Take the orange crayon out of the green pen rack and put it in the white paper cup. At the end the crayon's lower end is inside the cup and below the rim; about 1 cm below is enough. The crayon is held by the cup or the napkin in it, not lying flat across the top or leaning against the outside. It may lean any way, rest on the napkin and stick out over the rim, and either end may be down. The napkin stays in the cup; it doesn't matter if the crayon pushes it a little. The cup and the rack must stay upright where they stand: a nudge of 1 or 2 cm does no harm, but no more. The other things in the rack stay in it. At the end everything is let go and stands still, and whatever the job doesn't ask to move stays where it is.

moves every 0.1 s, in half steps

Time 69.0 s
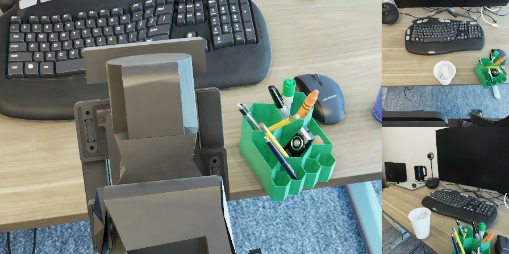C554 R490635332486563577599502515073

R515508509
R529516518502500504500
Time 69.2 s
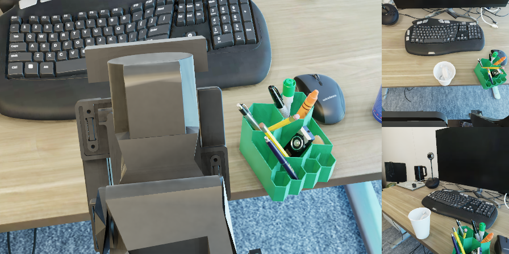C554 R491634333487561578599503515073

R551530531502498506489
R562552535499494507489
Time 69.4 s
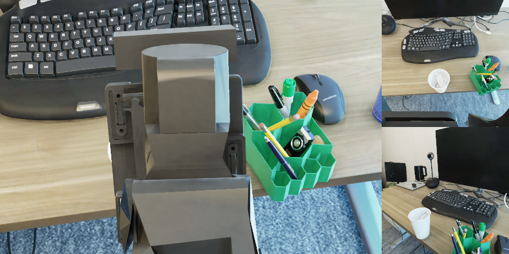C554 R496632336488556582599504512061

R573580541495490513489
R577600546492486516494
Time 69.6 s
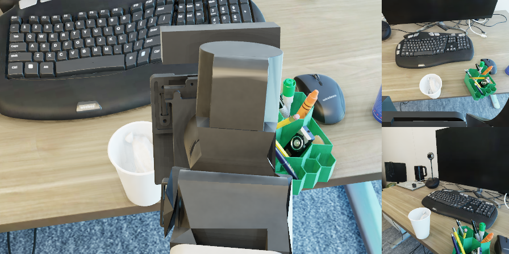C554 R504636341488554583599506511053

R581604551494482522486
R578602553498480527494
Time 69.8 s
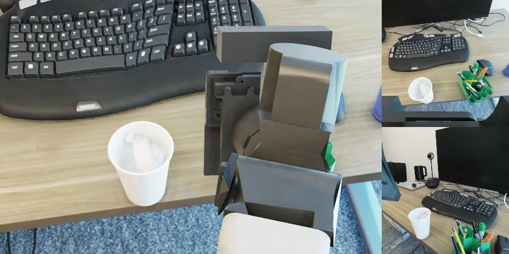C554 R514641348485551584599511511043

R574600554501478530487
R571602553502478532495
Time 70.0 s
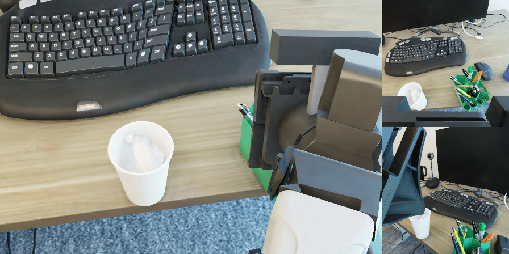C554 R523648353480548585598517513034

R568598556503480533500
R570582564507480532500
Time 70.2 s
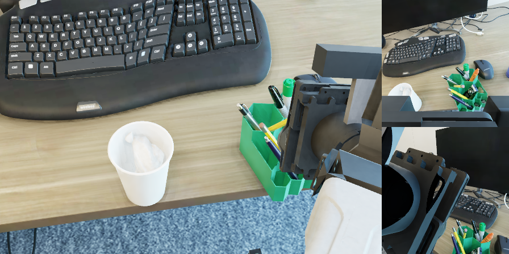C554 R531657358474546585596525516034

R570566575512482530500
R569562580513484527500
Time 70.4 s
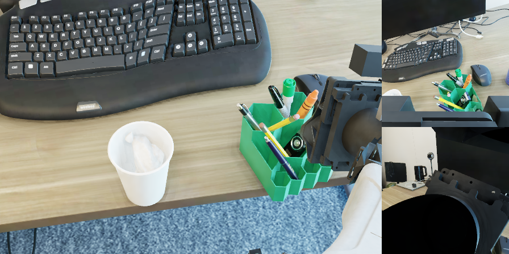C554 R538661366470540587594529520034

R558566578509486527500
R551570576504490526500
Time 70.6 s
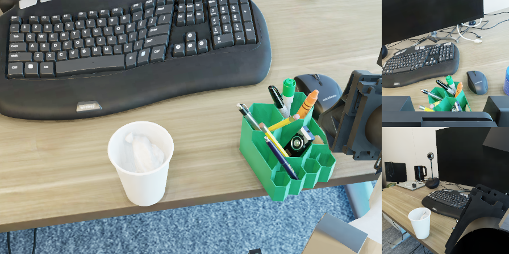C554 R545666374466535587592532523034

R531564570500492522500
R519558563499494518500
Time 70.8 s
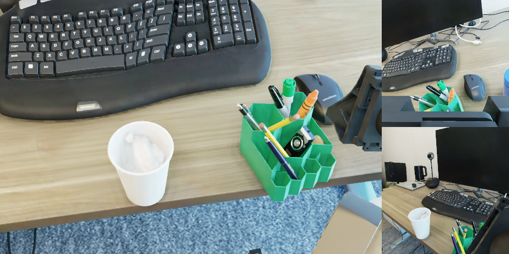C554 R548670380463533587590536525034

R503546550498496512500
R493542540497498510500
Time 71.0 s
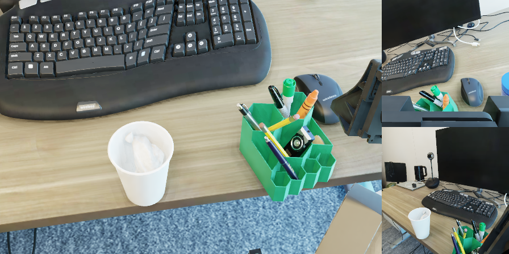C554 R550672384463531587590536525034

R488536522495498509500
R484532513495496509500
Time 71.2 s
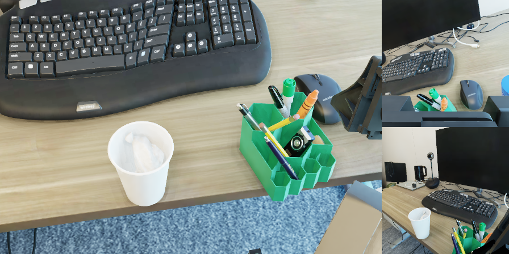C554 R550672386463531588590537525034

R485532506494498507500
R486532502494498507500
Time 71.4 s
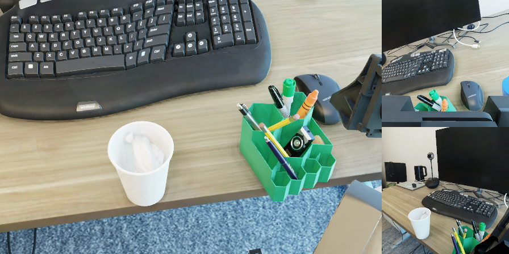C554 R550672386463530588589537525034

R486534502492498507500
R485534500492498507500
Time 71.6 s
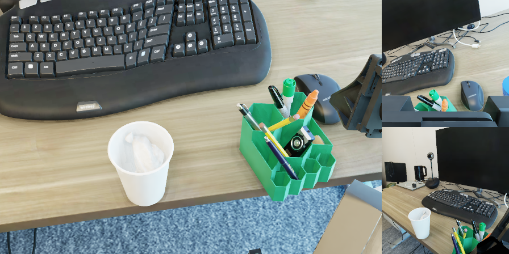C554 R550673386462531587589538525034

R487532501493498505500
R491520499495498504500
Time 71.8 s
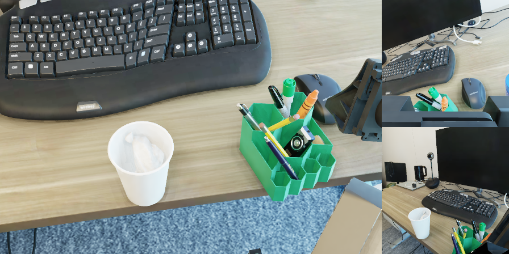C554 R549676386462532587589539525034

R495508498
hold
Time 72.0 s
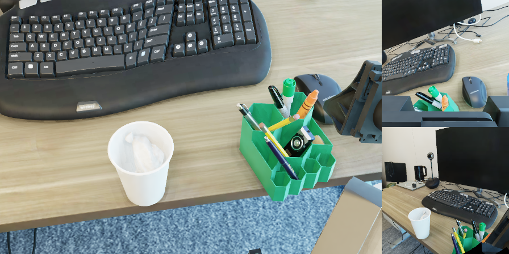C554 R548676386461532586588540525034

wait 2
R491508510
R480518521
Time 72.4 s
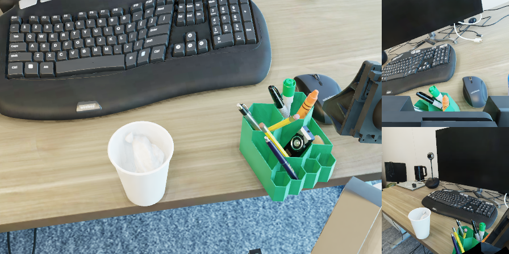C554 R548677387461532586588540525034

R471528536
R468534543501500497500
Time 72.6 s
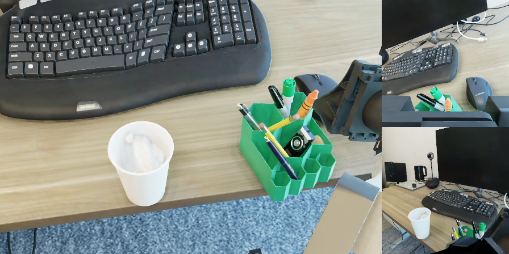C554 R544679389459531586587541527034

R475530545
R486524540500506496500
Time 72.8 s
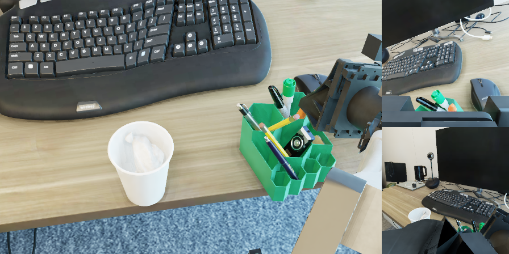C554 R541682393457531585587541528034

R498516533500508496500
R505510528500508496500
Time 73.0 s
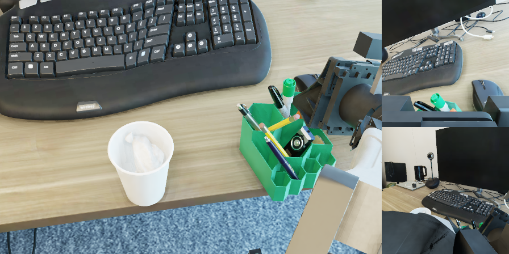C554 R540684395458532585587541528034

R510504520501506497500
R510504513501506497500
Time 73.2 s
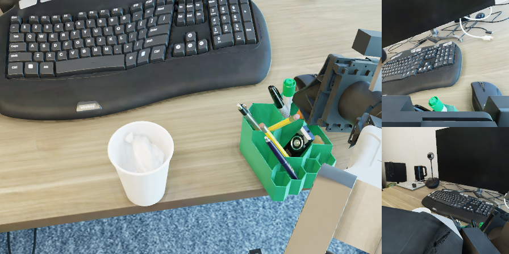C554 R540684396458532585587541528034

R510502509501506497500
R509502507500506496500
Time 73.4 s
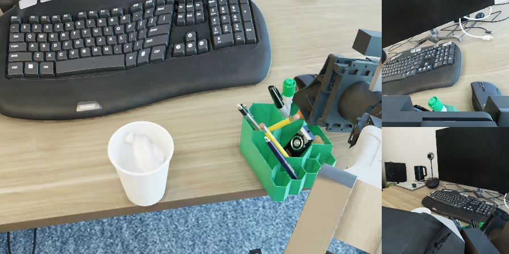C554 R540684396458532585587541527034

R509502507500504496500
R509502507
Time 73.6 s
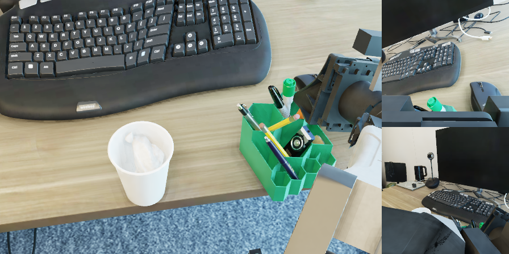C554 R540684396459532586587540527034

R507500506
R503502503
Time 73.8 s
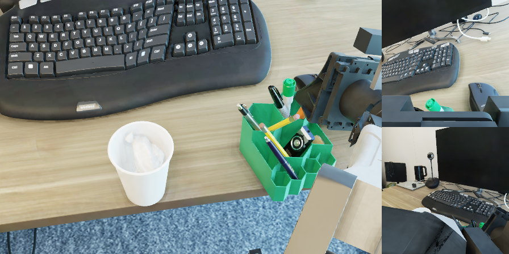C554 R541684397460532586588540526034

hold
hold
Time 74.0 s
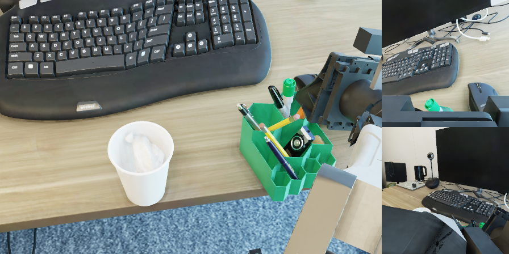C554 R541684397461532586588540525034

hold
hold
hold
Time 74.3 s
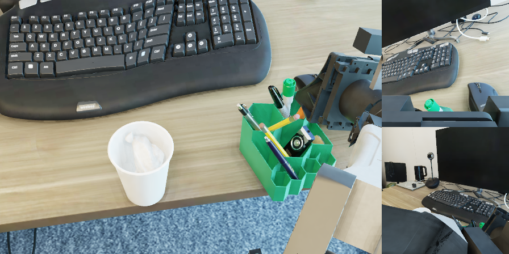C554 R541684397461532586588540525034

R499500498500500500466
R499500498500500500466
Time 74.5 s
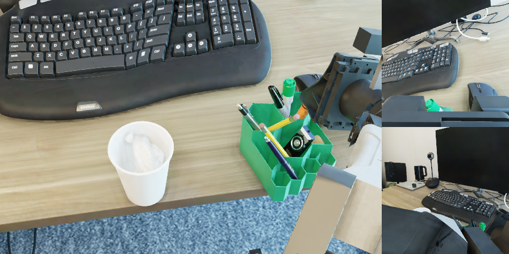C554 R541684397461532586588540525015

R499500498500500500482
R499500498500500500490
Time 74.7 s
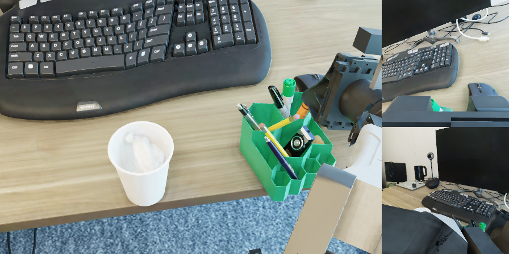C554 R541684397461532586588540526011

R499500498500500500490
R499500498500500500490
R500492500503498497490
R499482503505496491490
R497464503509494485490
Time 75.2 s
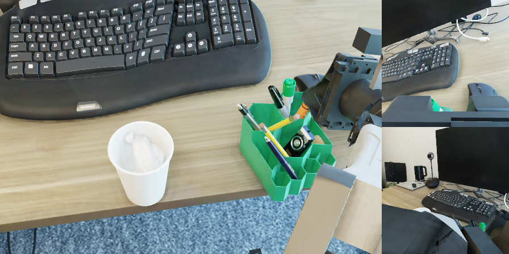C554 R541684397460532586588539526011

R495446504514490477490
R491422499519488468490
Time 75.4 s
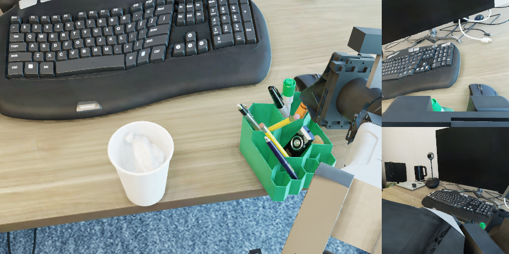C554 R540684397459533585589535529011

R490400497525486462490
R486380493530486457490
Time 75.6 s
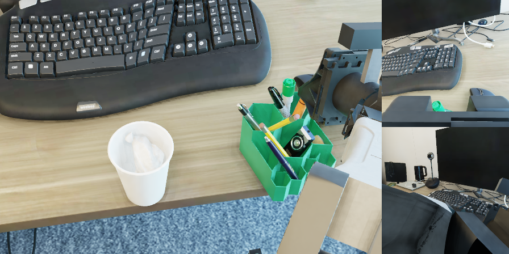C554 R539680397459532585591526534011

R481370486532486457490
R482374483527488465490
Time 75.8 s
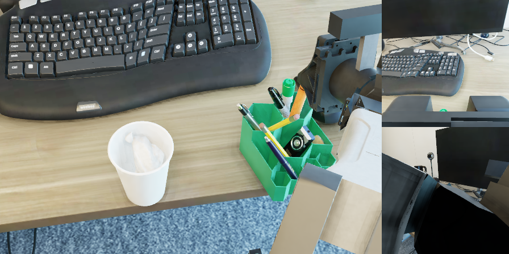C554 R538671397459530586591514539011

R487384484522492476490
R496388484516496487490
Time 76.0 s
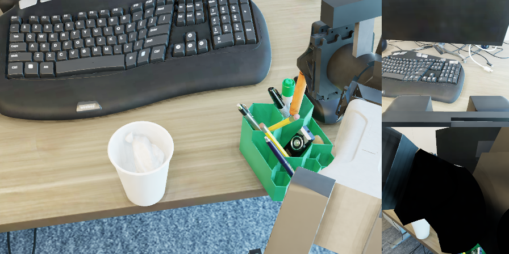C554 R537664397459528587591507541011

R499390483512498493490
R500374485511498495490
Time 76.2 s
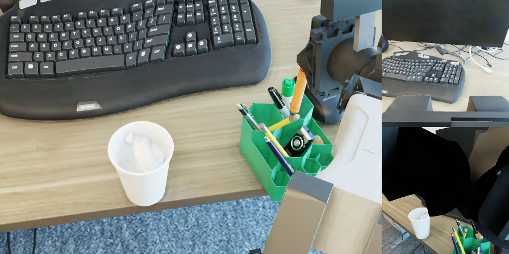C554 R536661396458530586591508541011

R504346488513500495490
R490312476517500493490
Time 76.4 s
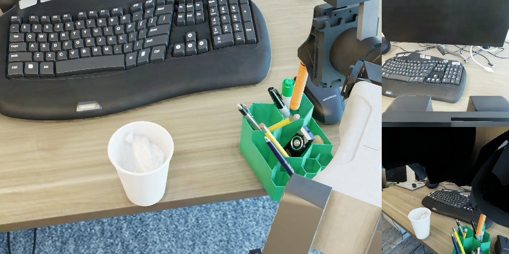C554 R536655395458531585591510541011

R478294462520500490490
R439328436514500488490
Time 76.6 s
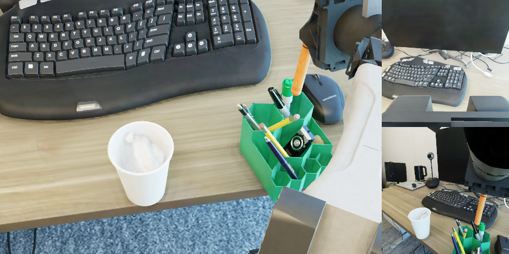C554 R534643392459531586591509541011

R407374419508502488490
R377438406497502488490
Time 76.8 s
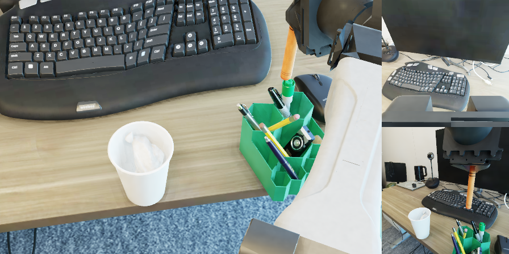C554 R526633386459530586591504542011

R371494401485506491490
R386530406481510490490
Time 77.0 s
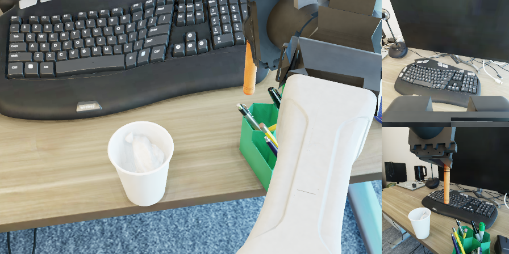C554 R513633378458534584590503543011

R400540409479514491490
R417536417484514493490
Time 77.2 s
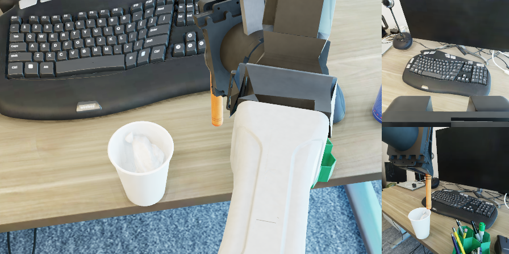C554 R503638371460541582590503543011

R428528426489516494490
R445522438494514496490
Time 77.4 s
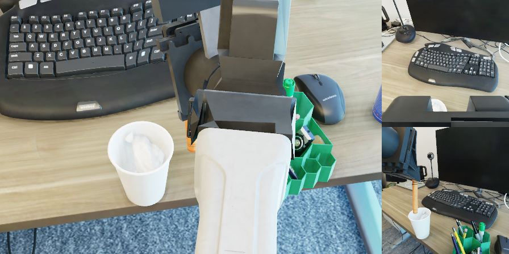C554 R496641366462545581591502542011

R455518447497514499490
R470512458500512500490
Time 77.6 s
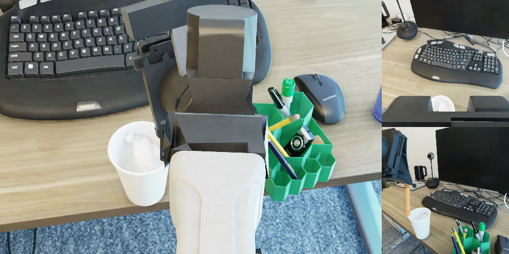C554 R491644362463546580591502541011

R477506464501512502490
R490496476501510502490
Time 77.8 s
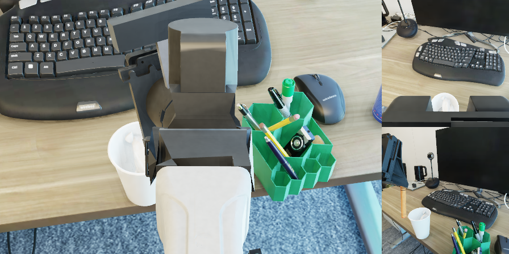C554 R489645361464547581592501540011

R499490481502508504490
R505486487503506503490
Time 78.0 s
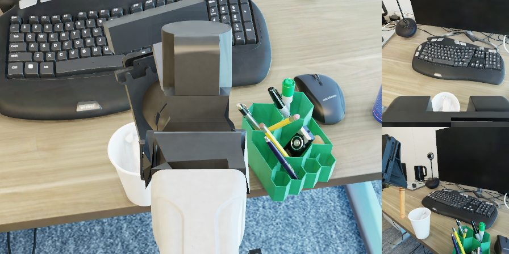C554 R488646360465548581592501539011

R503486486503504503490
R503484486503504503490
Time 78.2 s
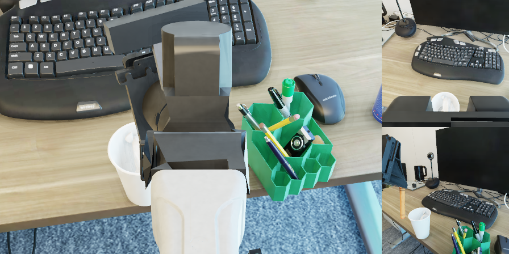C554 R489646360466548581592501538011

R503484486503504503490
R503486490
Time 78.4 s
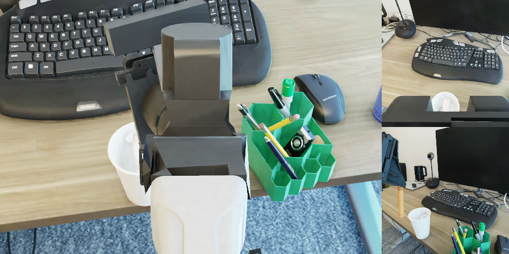C554 R489644359466546582593501538011

R501494493
R501502497
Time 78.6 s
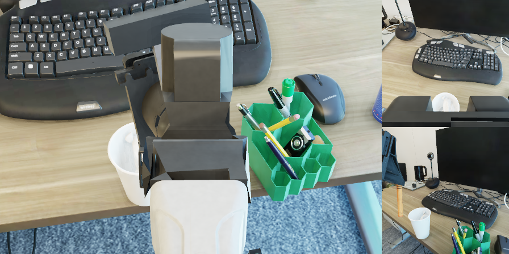C554 R489644359466546582593502537011

R502504499
hold
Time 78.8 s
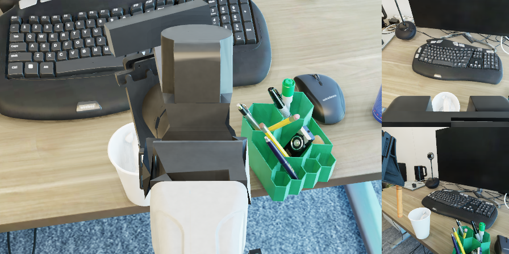C554 R489644358466546582593502537011

hold
R490500513503500503490
R480502525506500504490
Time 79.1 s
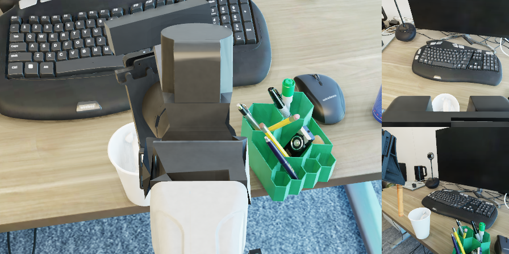C554 R488642360466543584593501537011

R466508538511500506490
R455524544511498506490
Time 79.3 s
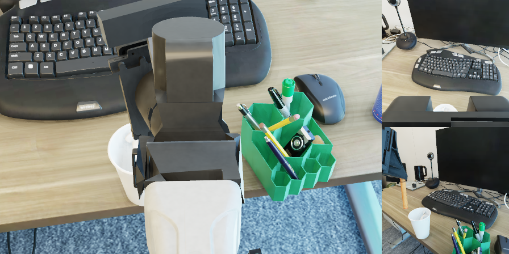C554 R486640363465536587593500537011

R451546550509498507490
R450560553507500508490
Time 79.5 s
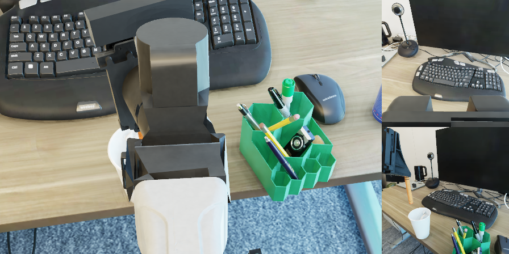C554 R482640368464529589593499538011

R461586542503502507490
R472604531496502506490
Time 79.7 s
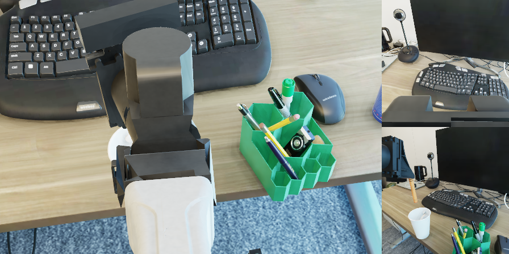C554 R478645372463524590593499538011

R485622517490502502490
R491626510487500501490
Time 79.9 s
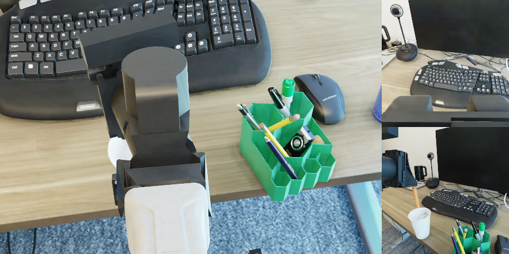C554 R478652374464523590593500537011

R493618505488500498490
R493610505491498499490
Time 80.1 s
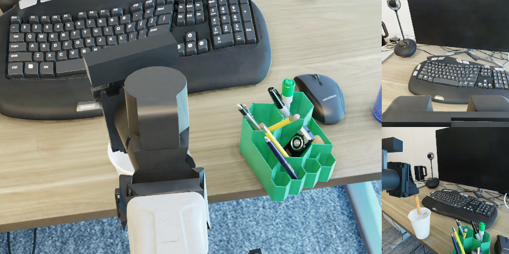C554 R478660374464524590593501537011

R493598505491498499490
R493594503490498497490
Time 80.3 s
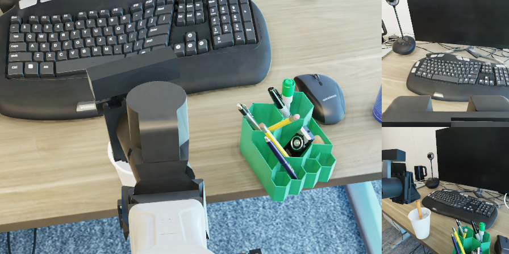C554 R478666375464524590593501537011

R492582501491498499490
R492574501491498499490
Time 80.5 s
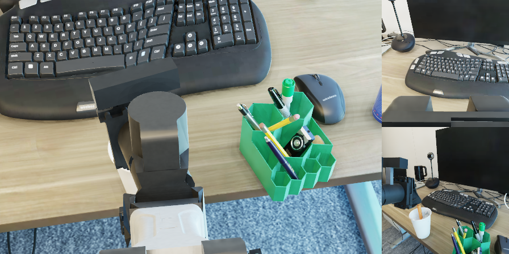C554 R478670375464524590593501537011

R493564499491498499490
R493558499493498499490
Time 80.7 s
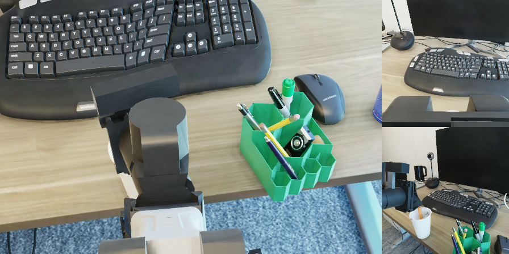C554 R478673376464525590593501537011

R492546497493498499490
R492540497493498499490
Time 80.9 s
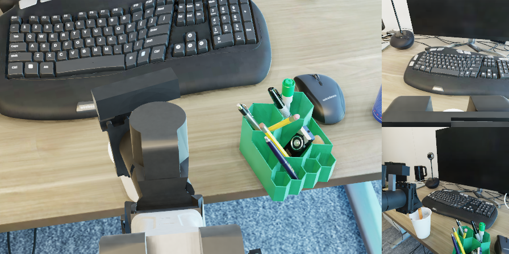C554 R478674376464525590593501537011

R492532497493498499490
R492532497493498499490
R492532497493498499490
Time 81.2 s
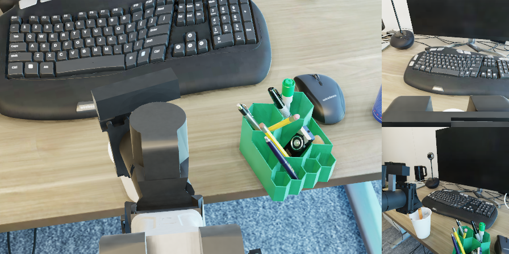C554 R478674376464525590593501537011

R492532497493498499490
R495526498493498499490
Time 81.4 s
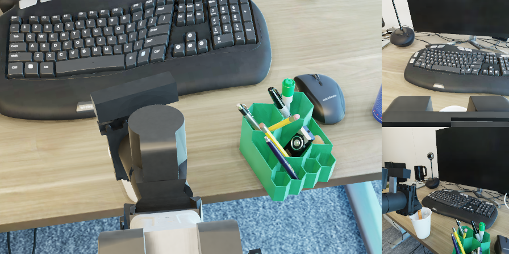C554 R477677375464527589593502537011

R497514499
R498504501
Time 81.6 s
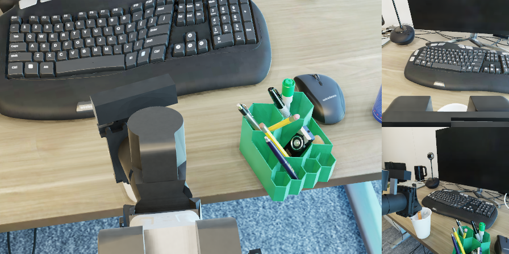C554 R477678375464528589593502537011

hold
hold
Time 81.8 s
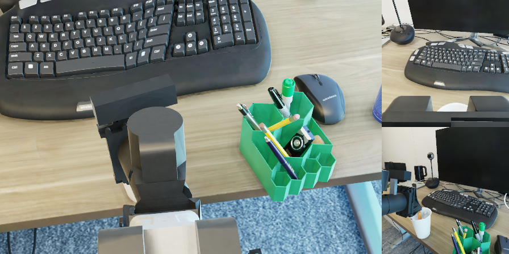C554 R477678375464528589593502537011

R499498503500500500518
R499496503502500499518
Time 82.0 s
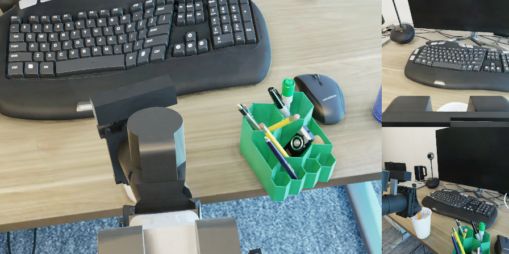C554 R477678375464528589593502537021

R499496503502500499516
R501496502
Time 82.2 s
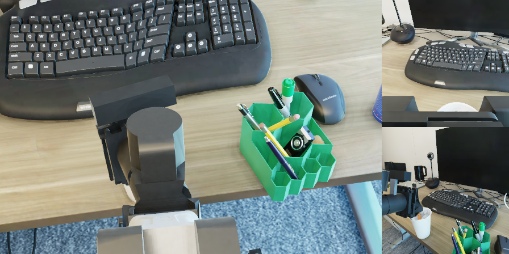C554 R477678375464528589593502537029

R502496504
R502496504
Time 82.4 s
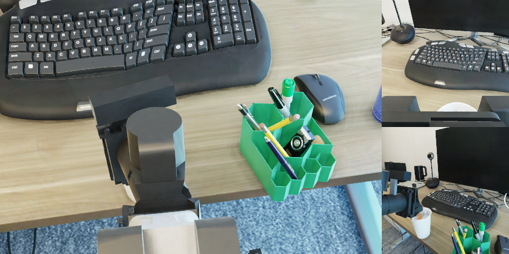C554 R477678375464528589593502537028

R502496504
R502496504
R505484491
R510472481
R515456463
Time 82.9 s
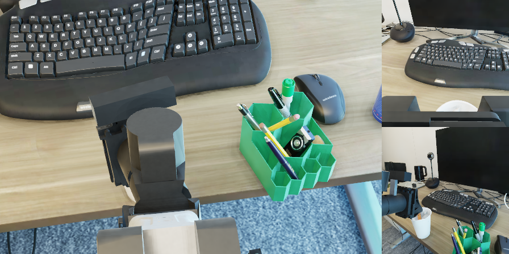C554 R477679373464530588593503537028

R523434450
R526424446507500501500
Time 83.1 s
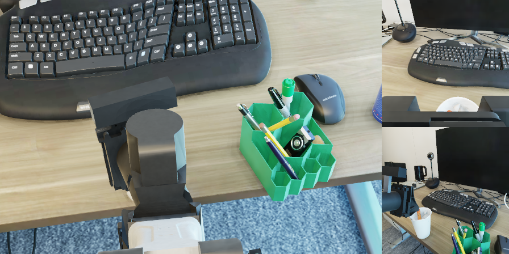C554 R477674370464530588593502537028

R527428446507500501500
R525448451
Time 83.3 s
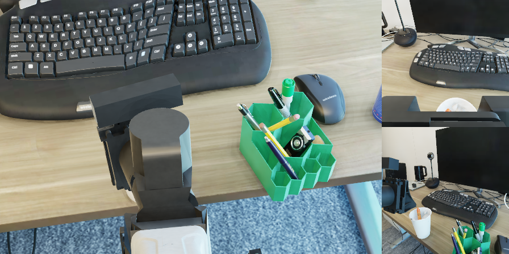C554 R479668367465528589593502536028

R520462455
R513478469
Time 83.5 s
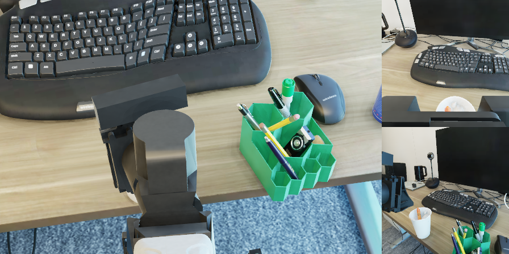C554 R480666364465528589593502536028

R511488478
R510494483
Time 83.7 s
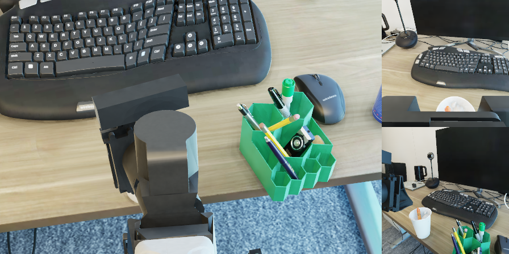C554 R480665364464528589593502536028

R508496484
R508494484
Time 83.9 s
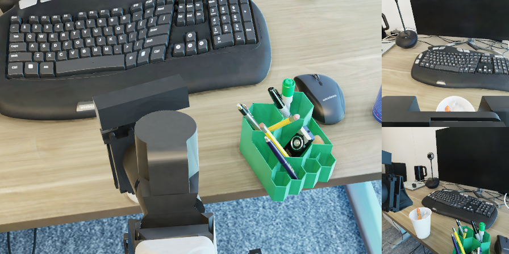C554 R480665364464528589593502536028

R508494484
R506492489
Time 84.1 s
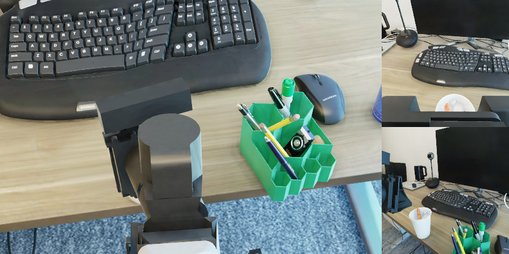C554 R481665363464528589593502537028

R501494493
R500498496
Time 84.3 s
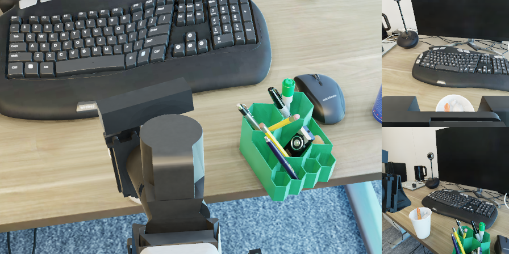C554 R481664362464527589593502537028

hold
hold
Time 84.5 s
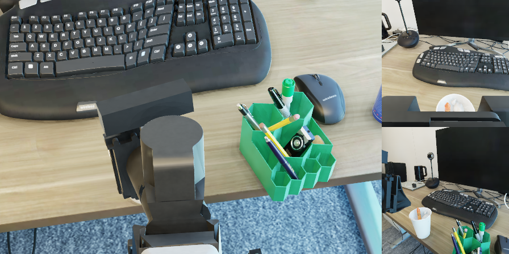C554 R481665362463528589593502538028

hold
hold
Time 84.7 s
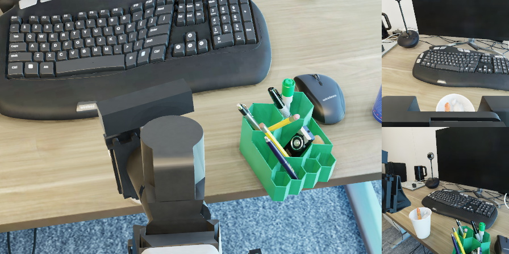C554 R481665362463528589593502538028

hold
hold
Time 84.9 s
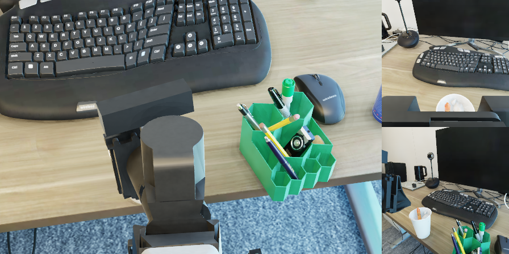C554 R481665362463527589593502538028

hold
hold
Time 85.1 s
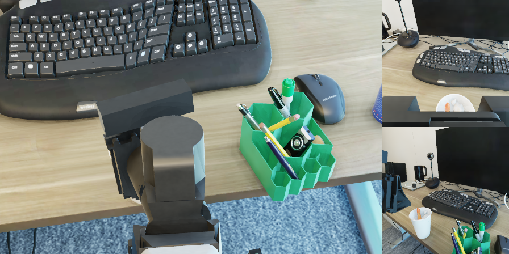C554 R481665362463528589593502538028

hold
hold
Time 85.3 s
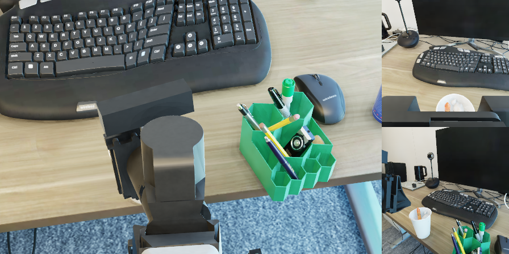C554 R481665362463528589593502538028

hold
hold
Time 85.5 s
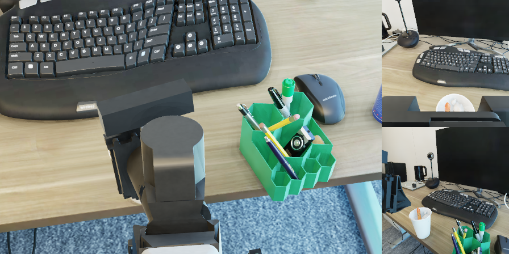C554 R481665362463528589593502538028

done
